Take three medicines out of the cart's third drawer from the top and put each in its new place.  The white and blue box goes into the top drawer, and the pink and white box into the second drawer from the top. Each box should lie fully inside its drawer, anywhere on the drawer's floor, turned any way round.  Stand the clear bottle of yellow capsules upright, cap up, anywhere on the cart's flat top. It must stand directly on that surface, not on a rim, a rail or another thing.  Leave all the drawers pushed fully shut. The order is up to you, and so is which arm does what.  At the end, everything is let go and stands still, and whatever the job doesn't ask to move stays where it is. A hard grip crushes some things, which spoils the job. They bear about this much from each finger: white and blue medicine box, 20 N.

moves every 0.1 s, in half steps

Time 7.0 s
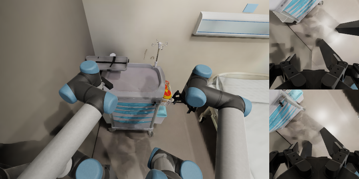C549 R578662353498600499572501430085 L455662356501600498573498432085

R492506505501504506500
R485510509502508511500
R468524520502518525500
R455536528502524537500
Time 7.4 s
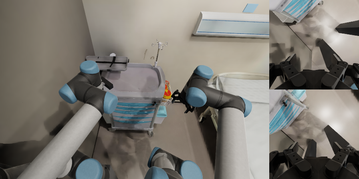C549 R574664356488599501566509426085 L455662356501600498573498432085

R440552537502534552500
R432560542503538557500
R431566543503542562500
R433566544503542562500
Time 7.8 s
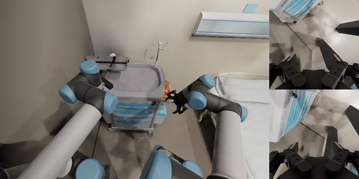C549 R562674364456589511540530413085 L455662356501600498573498432085

R436568544503542562500 L499506504500498500500
R437568542503542562500 L499512509498496499500
R439572542502540563500 L498528518498490496500
R439574542499538564500 L496542524497484493500
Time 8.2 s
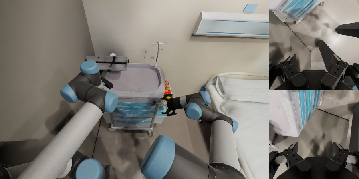C549 R551686372430566528502541409085 L455664358503600498576496435085

R440578544498536565500 L494558534497478493500
R443580544498534565500 L493566541495476492500
R445584543497530567500 L493572543495474492500
R445588543496526569500 L493574543495474490500
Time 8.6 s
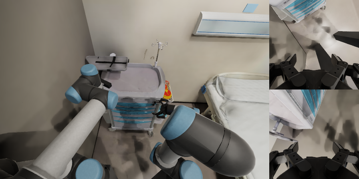C549 R541700381416533544467534412085 L454676366508600497584491447085

R445592543493522572500 L493572543497474491500
R447596542491520573500 L492572542494474491500
R450600539488514573500 L493572541495474492500
R450602539486512572500 L493574541494474491500
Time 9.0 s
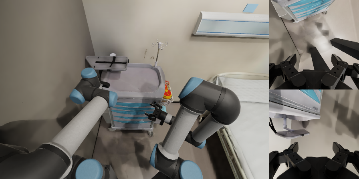C549 R533715389415501552448513415085 L453687373514599496590486460085

R455606540485508571500 L493572541497474491500
R458608542482506572500 L492572542494474491500
R461614541477504571500 L492572542495474492500
R463618543476504570500 L492574542494474491500
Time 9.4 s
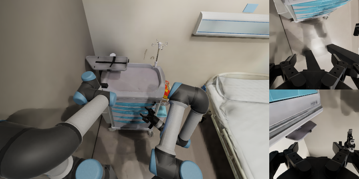C549 R525737398426466559447475419085 L452701383521598497595479477085

R467624540472504568500 L494572542497474491500
R468628541471506567500 L494572542495474490500
R471634541466506566500 L495564537495476492500
R474640540467506565500 L494556532495478492500
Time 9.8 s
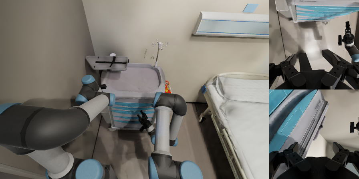C549 R519760406447451569463441429085 L451713390527596499596473493085

R478644538465508561500 L496538521498486496500
R479646539466510559500 L496526514498490496500
R483646537465512554500 L497512505
R486646536466514552500 L498506503
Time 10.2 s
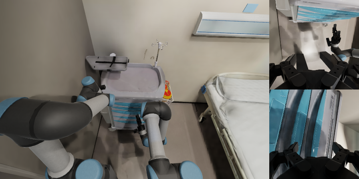C549 R516786414470451582485418445085 L451717393529596499596471498085

R491628528471514541500
R492610523475514534500
R497574512484510521500
R497552508488506514500
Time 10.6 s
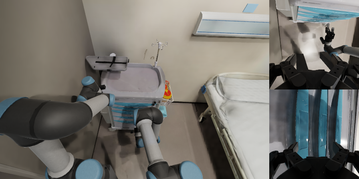C549 R515803419486458590498410457085 L451717393529596499596471498085

R500524500494502506500
R499514497
R501506496
R499504497
R499504497
R501504496
R501504496
R501504496
R499504497
R501504498
R501504498
R501504498
R499504497
R499504497
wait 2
R499502504
R500502512
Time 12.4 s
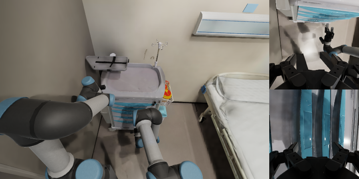C549 R515806419487460591499409459085 L450717393529596499596471499085

R497502527
R496502538
R496496543
R500488540
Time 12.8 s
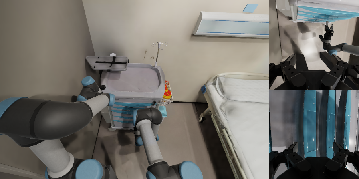C549 R514807425487460591499408460085 L450717393529596499596471499085

R501482539
R502480537
R500478533
R500476529
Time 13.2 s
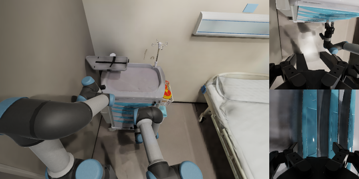C549 R514805429487460591499408460085 L450717393529596499596471499085

R501476520
R501476513
R501484506
R501488506
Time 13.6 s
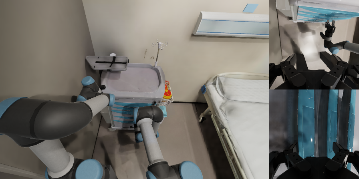C549 R514802431487460591499408460085 L450717393529596499596471499085

R501492498
R500494488
R501494469
R499494454
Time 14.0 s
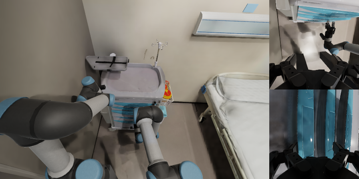C549 R514802428487460591499408460085 L450717393529596499596471499085

R499494428
R499494413
R498494396
R499494392
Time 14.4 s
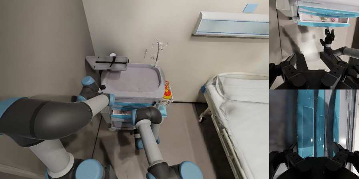C549 R514802412487460591499408460085 L450717393529596499596471499085

R498494389
R500496390
R500496390
R500496390
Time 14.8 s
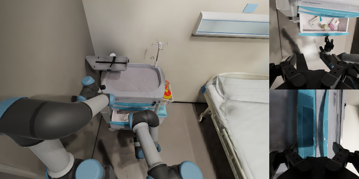C549 R513802392487460591500408460085 L450717393529596499596471499085

R501496393
R500496397
R501496415
R501496429
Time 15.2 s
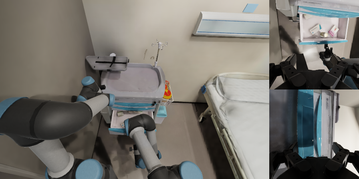C549 R513802376487460591499408460085 L450717393529596499596471499085

R501496455
R502496468
R503502488
R503506495
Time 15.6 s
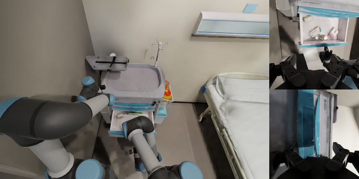C549 R513802369487460591500409460085 L450717393529596499596471499085

R502506501
hold
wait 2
R499506497
R501512496
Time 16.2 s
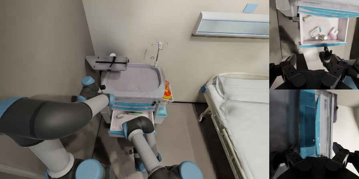C549 R513803369487460591500409459085 L450717393529596499596471499085

R500516474
R500514457
R500508445496500499500
R502502449490498501500
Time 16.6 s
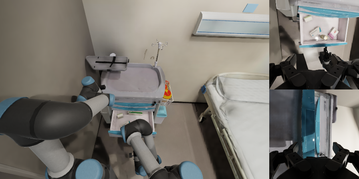C549 R513806362487461591499408461085 L450717393529596499596471499085

R510476466474496500500 L506508499
R514454485461494501500 L513518499501500503500
R524424504442494501500 L530542498500500507500
R527414510435492501500 L544558498501500510500
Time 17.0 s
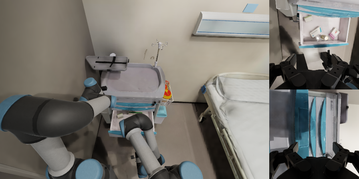C549 R516798359484488598500401488085 L454722393527596499596473499085

R544410528438492500500 L564586497500500512500
R556420546447492501500 L576600497500500514500
R572436569463494502500 L586614496499502516500
R577448579472494503500 L586614496501502517500
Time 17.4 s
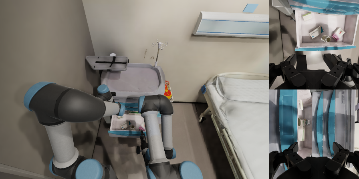C549 R527785367479519596500402520085 L467740393518598499598482499085

R589454594482494502500 L587616495501502517500
R596452601482494502500 L587616495501500517500
R609452600486496500500 L589618496499500516500
R613454593487496501500 L588616498500500514500
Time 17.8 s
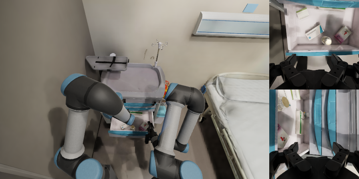C549 R545777385476530592501405531085 L483761392507600499600493499085

R626458582497498501500 L587616499501500513500
R632460576 L587616499502500511500
R639468562511502498500 L582612499502500508500
R641470554514502497500 L579606499501500506500
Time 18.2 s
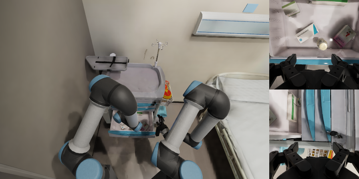C549 R568771398475528593501404530085 L498782391501600500600499499085

R626476537516504498500 L562600500
R609480531514502500500 L545598501
R573486519510502499500 L522592500
R551492514508502498500 L512588500
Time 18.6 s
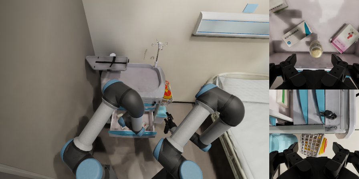C549 R586768403477521595501402522085 L505800391500600500600500499085

R521496504 L504564501
R509496504 L504544501
L504518501
L504508501
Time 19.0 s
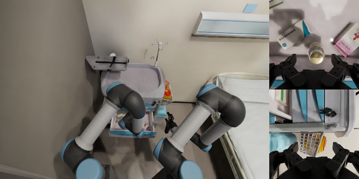C549 R588768403478520595501402521085 L505807391500600500600500499085

R503498502 L503500502
L503500502
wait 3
L507500497
L512502493
L510514492
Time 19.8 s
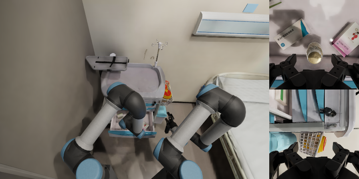C549 R588768403478520595501402521085 L506808390500600500600500499085

L506526494
L501542498
L500550500
L498548499
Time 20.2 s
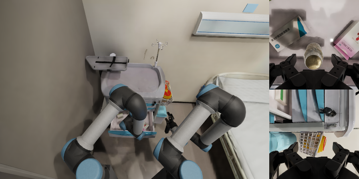C549 R588768403478520595501402521085 L507815390500600500600500499085

L500540500
L500524500
L500516500
L500506500500500500460
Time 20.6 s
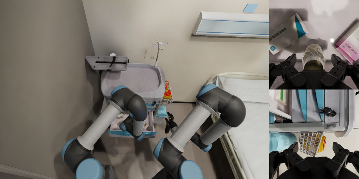C549 R588768403478520595501402521085 L507820390500600500600500499084

L500502500500500500460
L500498500500500500460
L500498500500500500467
L500498500500500500482
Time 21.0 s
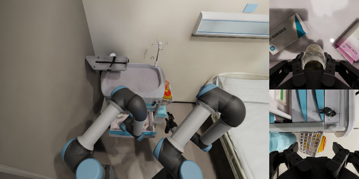C549 R588768403478520595501402521085 L507820390500600500600500499048

L500496500500500500486
L500496500500500500486
L500494500500500500486
L502486501
L502476501
L501452503
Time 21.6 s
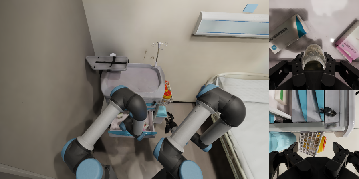C549 R588768403478520595501402521085 L507817390500600500600500499048

L501432503
L503398502
L503376502
L506354502
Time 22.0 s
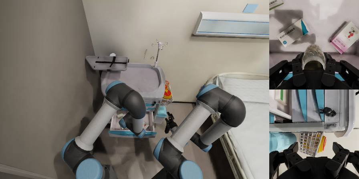C549 R588768403478520595501402521085 L507799390500600500600500499048

L508348503
L511344502
L511344502
L510342499
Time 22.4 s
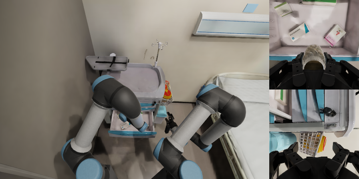C549 R588768403478520595501402521085 L508772390500600500600500499048

L510342499
L510342499
L511344502
L511344512
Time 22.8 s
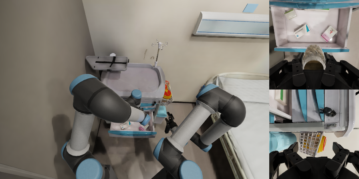C549 R588768403478520595501402521085 L510743390500600500600500499048

L513346520
L517358551
L516368578
L515402615
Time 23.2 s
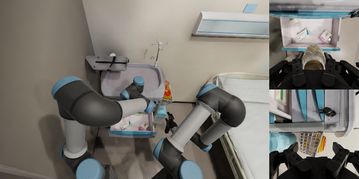C549 R588768403478520595501402521085 L513719400500600500600500499048

L515428631
L514468647
L514486650
L513504652
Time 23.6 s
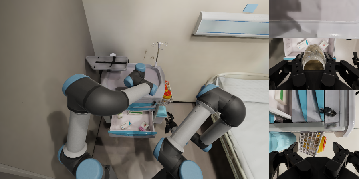C549 R588768403478520595501402521085 L516713426500600500600500499048

L512506654
L510510645
L508510637
L504520610
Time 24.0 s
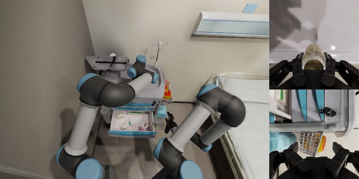C549 R588768403478520595501402521085 L519714452500600500600500499048

L502526592
L499524557
L499518538
L497510515
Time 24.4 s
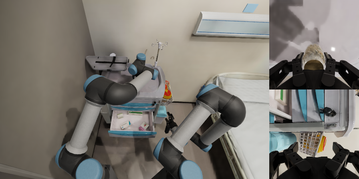C549 R588768403478520595501402521085 L519718463500600500600500499048

L497504508
L494500501
L494500501
L496500502
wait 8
L500508500
L500516500
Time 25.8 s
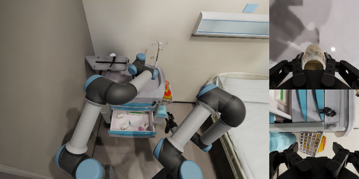C549 R588768403478520595501402521085 L519719463500600500600500499048

L500522500
L498522499
L498520499
L499516497
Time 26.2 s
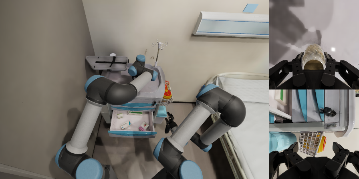C549 R588768403478520595501402521085 L519722463500600500600500499048

L501512498
L501508498
L501506498500500500537
L501502498500500500537
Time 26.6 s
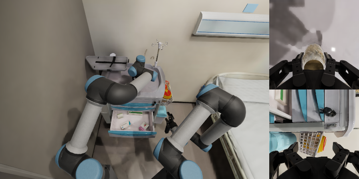C549 R588768403478520595501402521085 L519723463500600500600500499054

L501502498500500500537
L501500498500500500525
L500498488500500500513
L500496478
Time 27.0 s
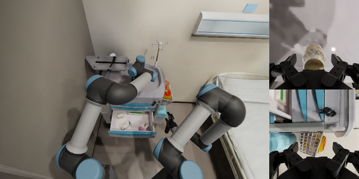C549 R588768403478520595501402521085 L518723462500600500600500499085

L500490450
L502482427
L495480394
L487482377
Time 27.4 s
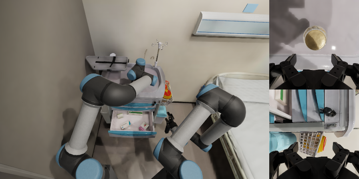C549 R588768403478520595501402521085 L517722448500600499600500499085

L480486363
L478488359
L477496363501504498500
L475500367
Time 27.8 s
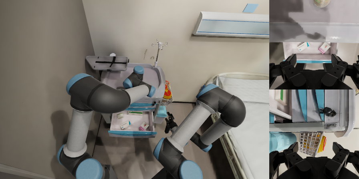C549 R588768403478520595501402521085 L513721423500600500600500498085

L471526380504514498500
L466544387507522497500
L462580415509536497500
L461596436510544495500
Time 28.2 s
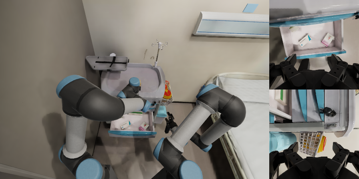C549 R588768403478520595501402521085 L506732404502600503598499482085

L460616469512550493500
L459624483512554493500
L460634495513556492487
L457638496513558492487
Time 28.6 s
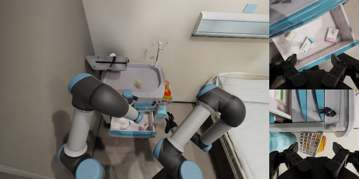C549 R588768403478520595501402521085 L499754401509599510586497450078

L456640498512556493488
L456640498512556493500
L457640496510550495500
L457640496510546495500
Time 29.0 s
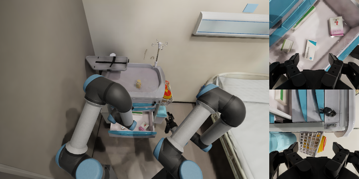C549 R588768403478520595501402521085 L492777401517598512567498426072

L459638497508534495500
L460634500505524496500
L473624501501512498500
L483614503
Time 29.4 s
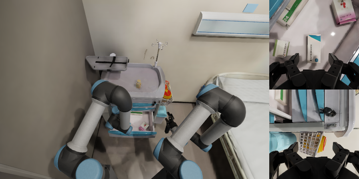C549 R588768403478520595501402521085 L485804401521597513553500415072

L502598508
L510590511
L513564509
L509544504
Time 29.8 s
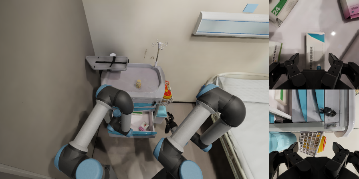C549 R588768403478520595501402521085 L486818402521597512553500415072

L506518502
L503508502
hold
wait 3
L504510501
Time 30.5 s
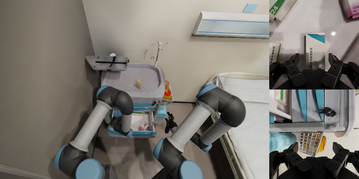C549 R588768403478520595501402521085 L486820403521597512553500415072

L506520502
L509536504
L511542505
L509536504
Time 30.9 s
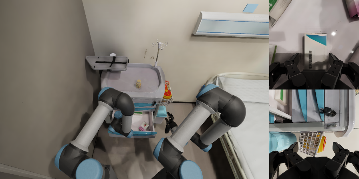C549 R588768403478520595501402521085 L488826403521597512553500415072

L506522502
L502508501500500500478
L502502501500500500478
L502498501500500500480
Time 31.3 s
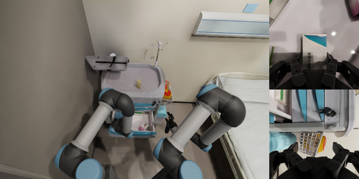C549 R588768403478520595501402521085 L488828404521597512553499415052

L502498501500500500495
L502496501
L502494501
L502486501
L502478501
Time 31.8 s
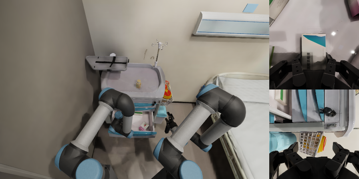C549 R588768403478520595501402521085 L488827404521597512553499415050

L499456502
L496438502
R490498501503498499500 L491408503501496498500
R479498503506498499500 L486388503501492498500
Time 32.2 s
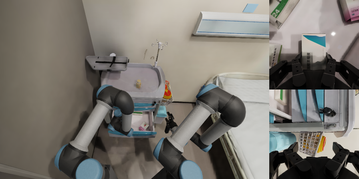C549 R588767404477519596500402519085 L487816403521597513554499416050

R448498509514496500500 L482370505503470499500
R427498512521496501500 L478366507502452501500
R393498518531494501500 L477370509500434500500
R374496521536492500500 L477376509500430500500
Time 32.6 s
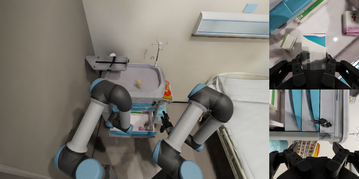C549 R574766407475504597499400504085 L483793405516597518577500436050

R356496523540490500500 L480382509500426500500
R356496523542490501500 L480382509500424500500
R356498523542492501500 L481380511501428498500
R356500523540492500500 L481380514503430499500
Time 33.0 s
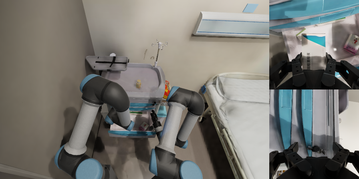C549 R552765411470481593499402480085 L479774406507597523596500473050

R359506525531494501500 L487396523502450501500
R363512530522496500500 L492412531500466500500
R386516528510498499500 L496442528500486500500
R404518523 L497460522501492498500
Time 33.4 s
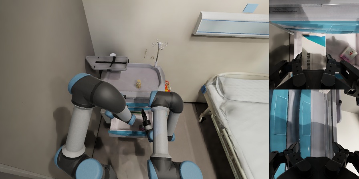C549 R526765418467466588499407463085 L477758411500597524600500498050

R438516514 L500482512
R456514509 L500490507
R482508502 L501496503
R491506499 L499496502
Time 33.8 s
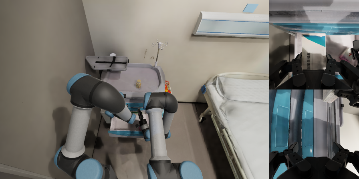C549 R519767420467466588499407464085 L477757412500597524600500498050

R498506496 L499496502
R497504498 L499496502
R497504498 L502496501
R498504496 L502496501
R498504496
R499504497
R498504499
R498504496
R498504496
R498504496
R497504498
R497504498
R499504497
R499504497
R499502504
R500502512
R500500526
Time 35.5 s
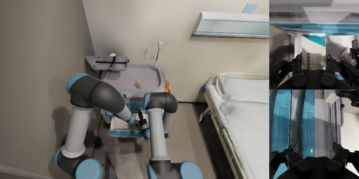C549 R519767421467466588499407464085 L478756412501597525600500499050

R500498536
R500492540
R500488536
R500486533
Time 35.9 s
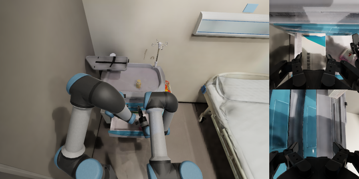C549 R519766428467466588499407464085 L478756412501597525600500499050

R500486533
R500484529
R501482524
R501482513
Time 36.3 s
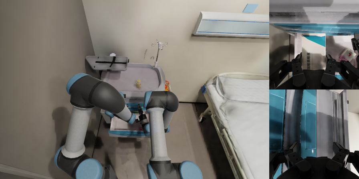C549 R519764432467466588499407464085 L478756412501597525600500499050

R500482507
R499488502
R499494502
R500498493
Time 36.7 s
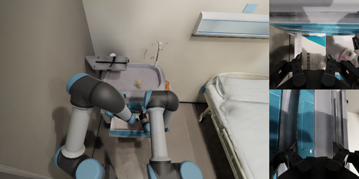C549 R519762433467466588499407464085 L478756412501597525600500499050

R500498486
R499498468
R499498454
R500498431
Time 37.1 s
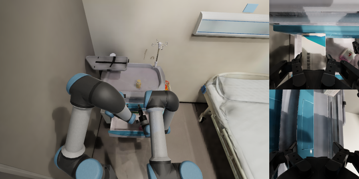C549 R519762426467467588499407464085 L478756412501597525600500499050

R499498418
R499498403
R498498396
R499498392
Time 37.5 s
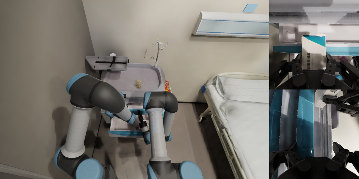C549 R518762409467467588499407464085 L478756412501597525600500499050

R500498390
R500498397
R501498403
R501498422
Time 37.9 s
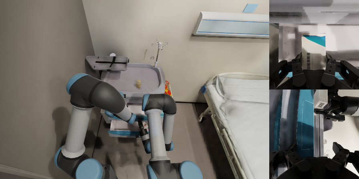C549 R518762391467467588499407464085 L478756412501597525600500499050

R500498433
R501498458
R501498469
R502504487
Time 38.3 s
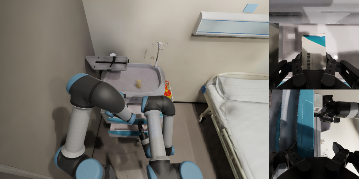C549 R518762384467466588499407464085 L478756412501597525600500499050

R502512494
R501510498
R501506498
hold
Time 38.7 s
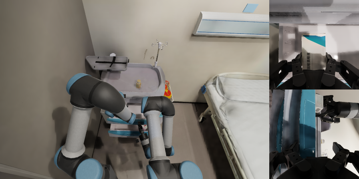C549 R518764383467466588499407464085 L478756412501597525600500499050

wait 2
L500510500
L500518500
L498546499
L500566500
L500584500
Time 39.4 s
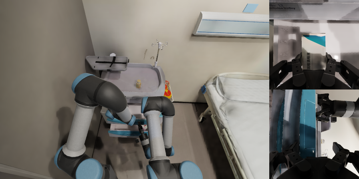C549 R518764383467466588499407464085 L478765412501597525600500499050

L499584502
R500506493 L499568502
R500512488 L499550502
R500518471 L500532500
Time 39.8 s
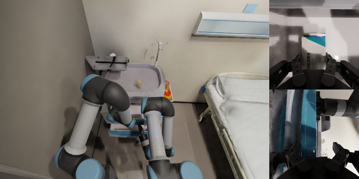C549 R518765382467466588499407464085 L477775412501597525600500499050

R499518458 L500524500
R502512456500500500460 L499514502500500500521
R507506464500500500460 L501510503500500500521
R507494486500500500460 L499506502500500500519
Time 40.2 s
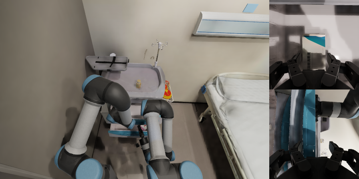C549 R519767375467466588499407464060 L478778412501597525600500499067

R503490502499500502460 L499504502500500500507
R501490510499498502460 L499488502
R501494506500498500460 L499476502
R499498502500500500472 L499440502
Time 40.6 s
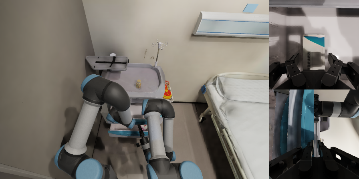C549 R519766375467466588500407464007 L478775412501597524600500499070

R500498500500500500488 L499414502
L499392502
L499392502
L499418502
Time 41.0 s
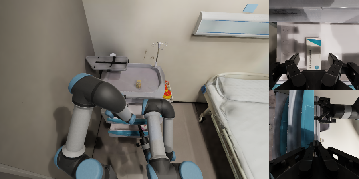C549 R519766375467466588500407464002 L478756412501597525600500499070

L500446500
L498480499
L498492499
hold
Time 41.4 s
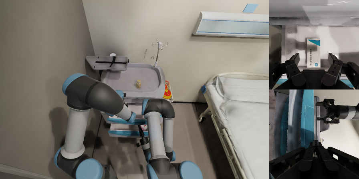C549 R519766375467466588500407464002 L478752412501597525600500499070

hold
R499500509
R498500513
R500498526
R501498532
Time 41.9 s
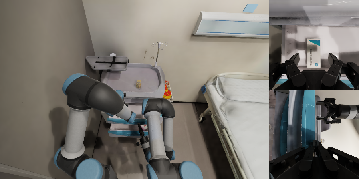C549 R519766378467467588500406465002 L478752412501597525600500499070

R500498548
R502500556
R502498578
R501500589
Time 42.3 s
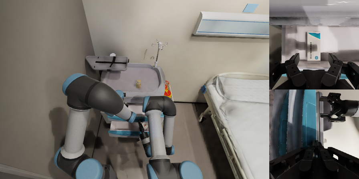C549 R519766389467467588500407465002 L478752412501597525600500499070

R502498604
R502500606
R503498609
R502498606
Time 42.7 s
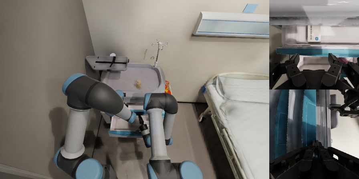C549 R520766408467467588500407464002 L478752412501597525600500499070

R503500598
R502500588
R503500569
R502500556
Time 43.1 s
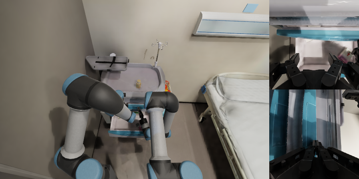C549 R520766423467466588500407464002 L478752412501597525600500499070

R502498537
R500500529
R502498518
R501498517
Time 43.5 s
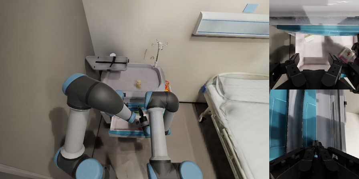C549 R520766427467467588500407464002 L478752412501597525600500499070

R501498513
R500498512
R502498508
R502498508
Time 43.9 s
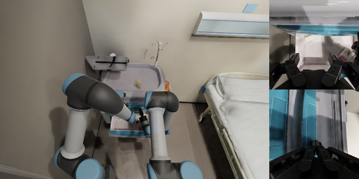C549 R520766428467467588500406465002 L478752412501597525600500499070

R500498507 L508506498500504500500
R501498506 L515512495500508500500
R503498492 L539530487497518501500
R503496481 L555542481496524499500
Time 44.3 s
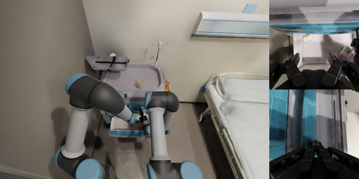C549 R520765428467467588500407464002 L481755410502597524600500492070

R511496454 L582564473496536499500
R514496438 L597574468497544498500
R534498434490502501499 L611584465494550498515
R546502441483504501499 L614584465494550498515
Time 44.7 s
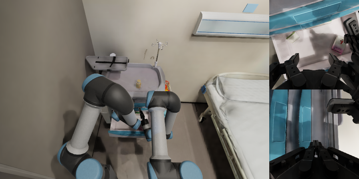C549 R524765418467469589500406467002 L498769405509598519594499465078

R576506449473506501499 L614586465494548498513
R591508452467506503499 L614586465495548497500
R620508459461508501499 L609592468495542497500
R633506460460508503499 L606596474497538498500
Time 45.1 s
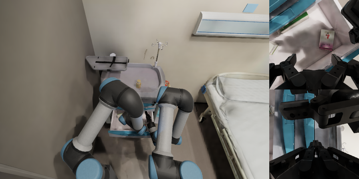C549 R541766409471489595500401488002 L518785399514598512580496440085

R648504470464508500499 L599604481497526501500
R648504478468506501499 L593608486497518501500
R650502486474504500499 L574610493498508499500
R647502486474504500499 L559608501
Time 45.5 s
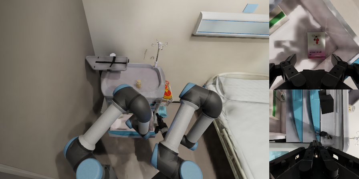C549 R568767405475508596501400509002 L532805397515598510574495432085

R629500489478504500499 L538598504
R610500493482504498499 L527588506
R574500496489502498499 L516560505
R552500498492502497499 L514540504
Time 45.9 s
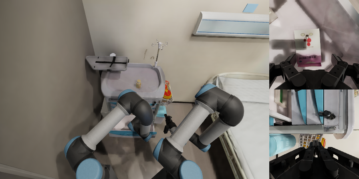C549 R586768403477519595501402520002 L536820398516598510574495432085

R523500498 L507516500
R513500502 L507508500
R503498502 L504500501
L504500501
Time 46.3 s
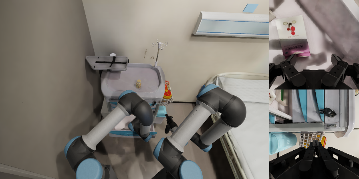C549 R588768403477520595501402521002 L537821398516598510573495432085

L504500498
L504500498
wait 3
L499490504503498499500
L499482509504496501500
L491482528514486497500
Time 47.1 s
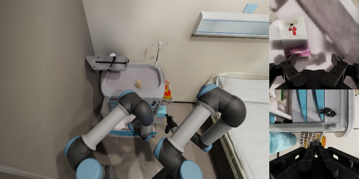C549 R588767403477520595500402521002 L537820399516598512575496434085

L487486546523478494500
L481492559532474492500
L479496558533474493500
L483508541522480495500
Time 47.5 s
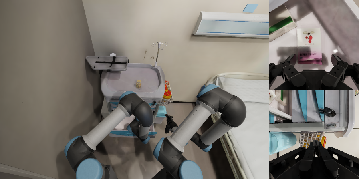C549 R588767403477520595500402521002 L533819408516593532584504446085

L490516527514486497500
L498512511506496499500
L498504506
hold
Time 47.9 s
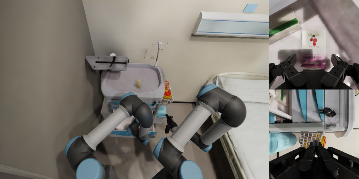C549 R588767403477520595500402521002 L532821410516592537586505449085

hold
hold
L502510504
L502520508
L503534514
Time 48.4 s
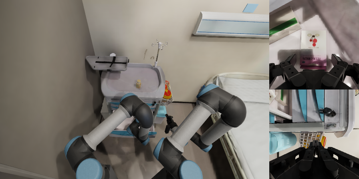C549 R588767403477520595500402521002 L533823411516592537586505449085

L503542517
L505536515
L502524508
L499508504500500500462
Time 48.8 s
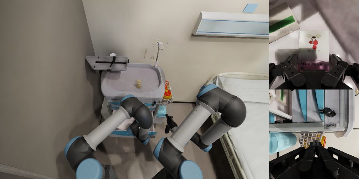C549 R588767403477520595500402521002 L534828413516592537586505449084

L499502502500500500462
L499498502500500500464
L499498502500500500480
L499496502498500499481
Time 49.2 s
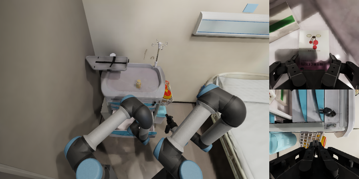C549 R588767403477520595500402521002 L534828413516592537586505449066

L499496502498500499481
L500488500500500500481
L500478500
L495456497
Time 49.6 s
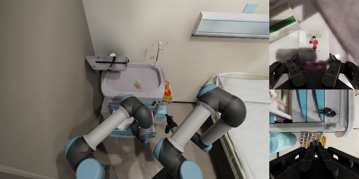C549 R588767403477520595500402521002 L533826413516592536586505449066

L492440495
R491502496497500501499 L482416488500498500490
R479504491494500501499 L477402485
R450510477486500500499 L455400485501490498490
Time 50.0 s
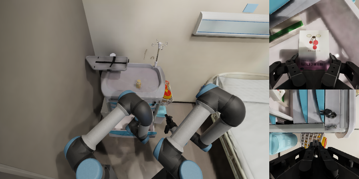C549 R586768402477522595500403523002 L529812410515592536586505450066

R428514465480500501499 L437410487501484498490
R395520448471502500499 L410424491501474498490
R379524440467502500499 L397432493500470500490
R366528431464502500499 L380436493501464498490
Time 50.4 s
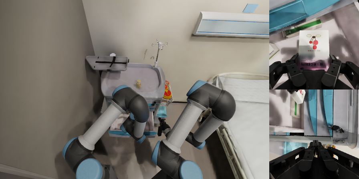C549 R567771393478539590500408540002 L513799408510592538593505464066

R367528430464500500499 L368432493500462500490
R374534418468502501499 L373434493503464499490
R384540407473500501499 L380436493502466501490
R407546394483502501499 L401444498501470498490
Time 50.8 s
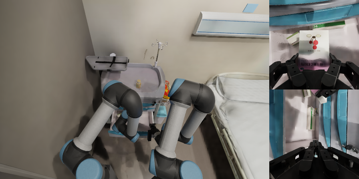C549 R548777381479553582500416555002 L492790406502592540598505483066

R424550390489500502499 L411446501501474498490
R447554398494500501499 L435444515501480498490
R457556412 L449440527500486500490
R470568440 L473450530500492500490
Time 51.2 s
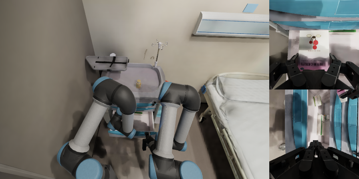C549 R536787363478556580501418558002 L478779408496592539600505497066

R477580459 L487464523
R485590486 L500482512
R489590498 L502490508
R495570504 L501496506
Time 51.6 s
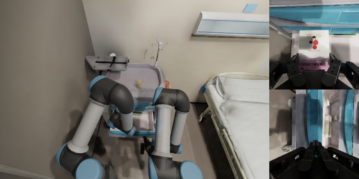C549 R533802361478557580501419558002 L477776410496592539600505498066

R497548501 L501496503
R499522497
R499512497
R499504494 L501496503
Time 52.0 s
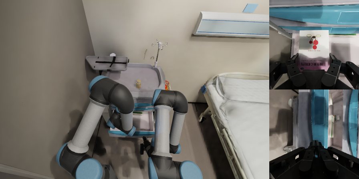C549 R533806362478557580501419558002 L477776410496592539600505498066

R499504494 L501496503
R499504494
R501504496
R501504496
R501504496
R501502496
R501502496
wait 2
R499502497
hold
R499502504
R500500512
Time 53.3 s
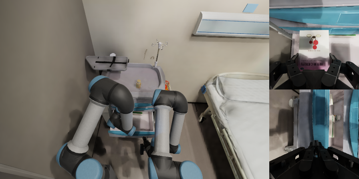C549 R533806361478557579501419559002 L477776411496592540600505498066

R501500524
R501500534
R502500552514500500499
R502498563526498500499
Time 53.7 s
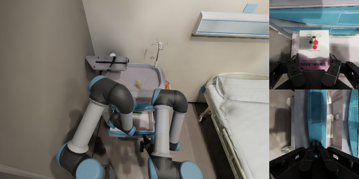C549 R533806368478554582501417555002 L477776411496592540600505498066

R500500584540496500499
R500500598546494499499
R501502608553492499499
R503500609555492500499
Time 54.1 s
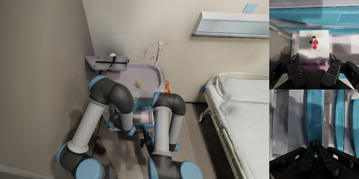C549 R533806386475527593499404528002 L477776411496592540600505498066

R503502612555492500499
R503502612554494502499
R502502611554494502499
R503500609554494502499
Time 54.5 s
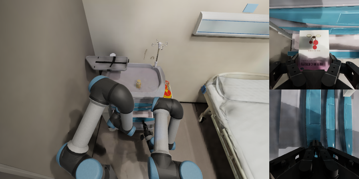C549 R534806407471494595499400493002 L477776411496592540600505498066

R502502599550494500499
R501502589546494499499
R500502569533496500499
R498502554522496500499
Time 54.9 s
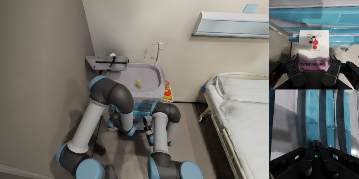C549 R534807423468469590499406467002 L477776411496592540600505498066

R499502535509498501499
R498502525
R499502516
R500502512
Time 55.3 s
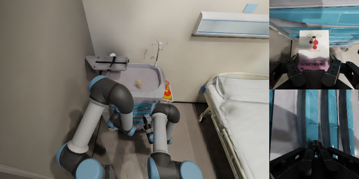C549 R534807427468466588499407464002 L477776411496592540600505498066

R499500509
R498500506
R498500506
R498500503
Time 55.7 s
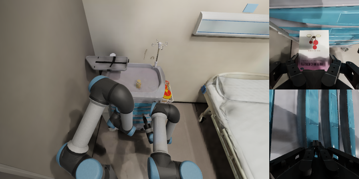C549 R534807428468467588500407464002 L477776411496592540600505498066

R497496493
R496494481
R491484463500500500514
R486478452500500500514
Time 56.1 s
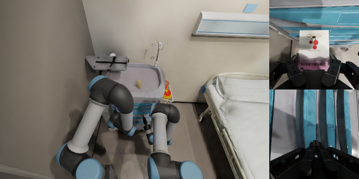C549 R534806425468467589500406465002 L477776411496592540600505498066

R476466460500500500533
R467458474500500500521
R463452488503500499537
R462452489503500499524
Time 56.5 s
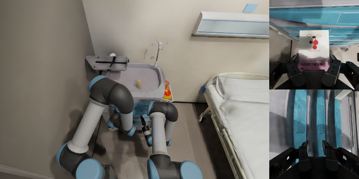C549 R529800418468467589499406465035 L477776411496592540600505498066

R463452490502498501538
R462450489500498500526
R465454499500500500531
R466456509500500500521
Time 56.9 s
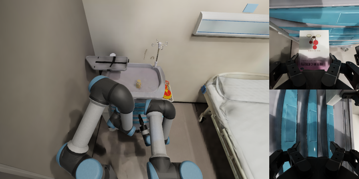C549 R521791417467466588500407464077 L477776411496592540600505498066

R475468520500500500513
R483476522
R492488516
R496492507
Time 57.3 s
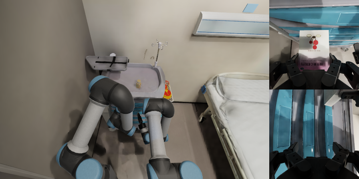C549 R519787420467467588499406465085 L477776411496592540600505498066

R499496502
R499496502
R499496502
R499496502
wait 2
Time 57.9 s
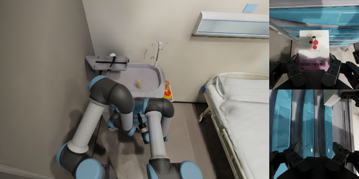C549 R519787420467466588500407464085 L477776411496592540600505498066

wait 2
R500500507
R500498514
R500496529
R501494539
R501492542
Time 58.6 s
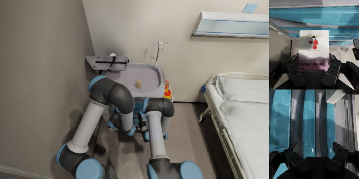C549 R519786425467467588499406465085 L477776411496592540600505498066

R503488540
R502486537
R502486537
R502486530
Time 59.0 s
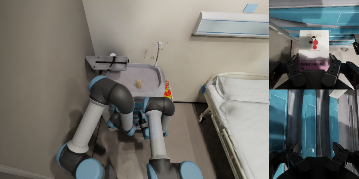C549 R519785430467467588499406465085 L477776411496592540600505498066

R504484524
R503482514
R502484508
R502490504
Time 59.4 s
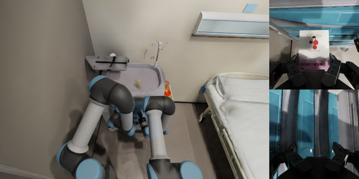C549 R519782433467467588499407464085 L477776411496592540600505498066

R502496501
R501496496
R502496489
R501496469
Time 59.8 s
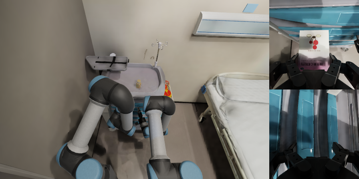C549 R519782432467467588499406465085 L477776411496592540600505498066

R501496455
R502496432
R500496419
R501496403
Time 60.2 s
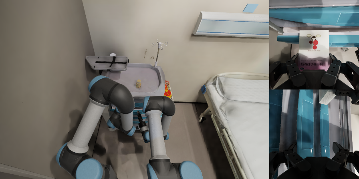C549 R518782419467467588500406465085 L477776411496592540600505498066

R502496398
R501496393
R501496393
R502496398
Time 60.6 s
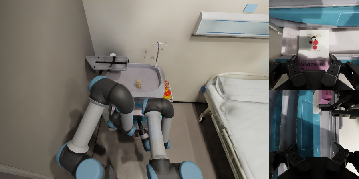C549 R518782400467467588500406465085 L477776411496592540600505498066

R501496403
R501496422
R502496435
R503496459
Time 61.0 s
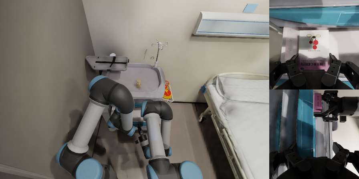C549 R518782387466467588500406465085 L477776411496592540600505498066

R503496471
R503502488
R503510495
R504508501
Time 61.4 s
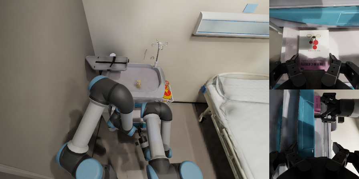C549 R518783384467467588500407465085 L477776411496592540600505498066

R503506499
hold
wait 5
L500510500
L502520501
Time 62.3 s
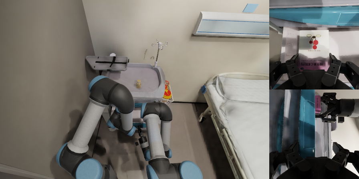C549 R518783384467466588500407464085 L477776411496592540600505498066

L502546501
L500566500
L498582499
L498582499
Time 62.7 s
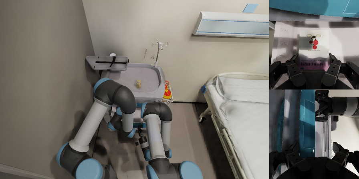C549 R518783384467466588499407464085 L477787411496592540600505498066

R502504494 L501566498
R500510488 L499550497
R499518468 L499532497
R497520453 L499526497
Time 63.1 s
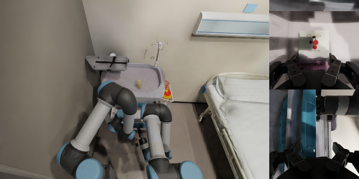C549 R518785380467466588499407464085 L477796411496592540600505498066

R502522449500500500460 L499516497500500500519
R505520456500500500460 L499510497500500500519
R507508478500500500460 L501504498500500500519
R502496497500500500460 L501504498499500502511
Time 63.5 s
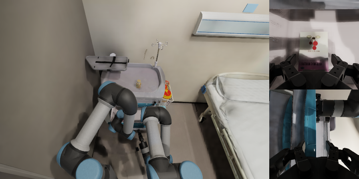C549 R519788374467466588499407464047 L477797411496592540600505498084

R500492507500500500460 L499490497
R499496504500500500460 L499476497
R500498500500498500473 L501440498
R500498500500498500488 L500414500
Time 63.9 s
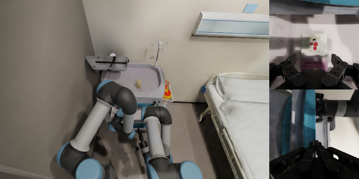C549 R519787374467466588500407464002 L477790411496592540600505498085

L500394500
L501392498
L501420498
L501446498
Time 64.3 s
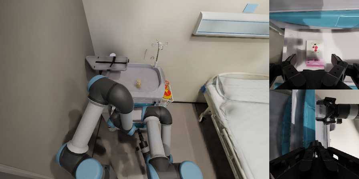C549 R519787374467466588500407464002 L477773411496592540600505498085

L501480498
L501492498
hold
hold
R499500509
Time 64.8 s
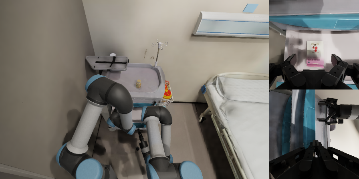C549 R519787374467466588500407464002 L477771411496592540600505498085

R499500516
R500498526
R500498533
R500498550
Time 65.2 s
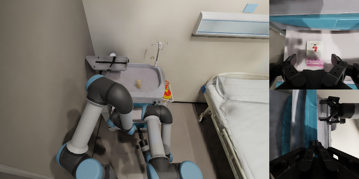C549 R519787379467466588500407464002 L477771411496592540600505498085

R502498563
R502498585
R501498597
R502498611
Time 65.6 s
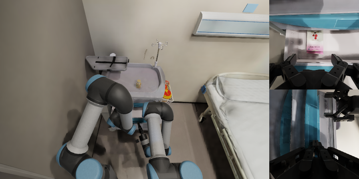C549 R520787391467466588500407464002 L477771411496592540600505498085

R502498611
R502498614
R502498611
R501498601
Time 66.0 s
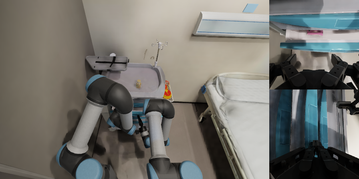C549 R520787413467466588500407464002 L477771411496592540600505498085

R501498589
R501498565
R502498552
R501498534
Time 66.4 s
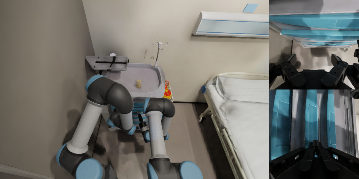C549 R520787424467466588500407464002 L477771411496592540600505498085

R500498529
R500498519
R502498516
R500498512
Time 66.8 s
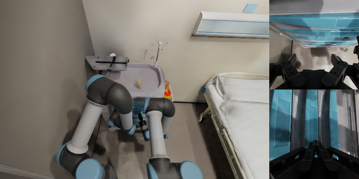C549 R520787427467466588500407464002 L477771411496592540600505498085

R501498510
R500498507
R501498506
R501498496
R500498486
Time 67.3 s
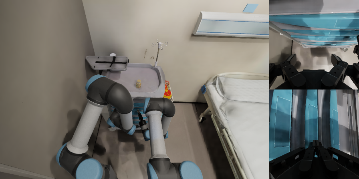C549 R520787427467466588500407464002 L477771411496592540600505498085

R499498461500502500514
R498500444500502500512
R494500432500500500540
R492500435500500500540
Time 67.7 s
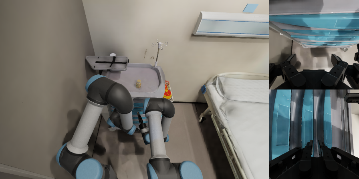C549 R520786418467466588500407464022 L477771411496592540600505498085

R491502448500500500540
R494504462500500500540
R496504481500500500540
R499504490498500499531
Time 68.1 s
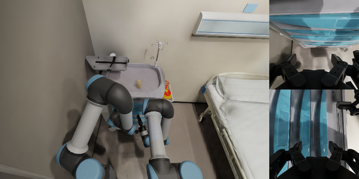C549 R519786412467466588500407464073 L477771411496592540600505498085

R499504497498500499519
R499502497500500500506
hold
hold
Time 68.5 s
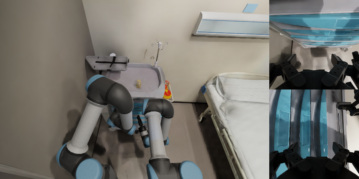C549 R519786412467466588500407464085 L477771411496592540600505498085

hold
hold
hold
hold
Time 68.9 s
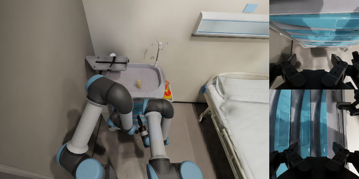C549 R519787412467466588500407464085 L477771411496592540600505498085

hold
hold
hold
hold
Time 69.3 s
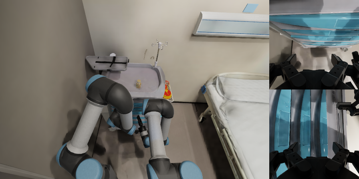C549 R519787412467466588500407464085 L477771411496592540600505498085

hold
hold
hold
hold
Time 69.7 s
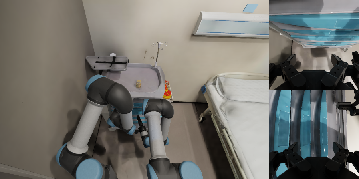C549 R519787412467466588500407464085 L477771411496592540600505498085

done
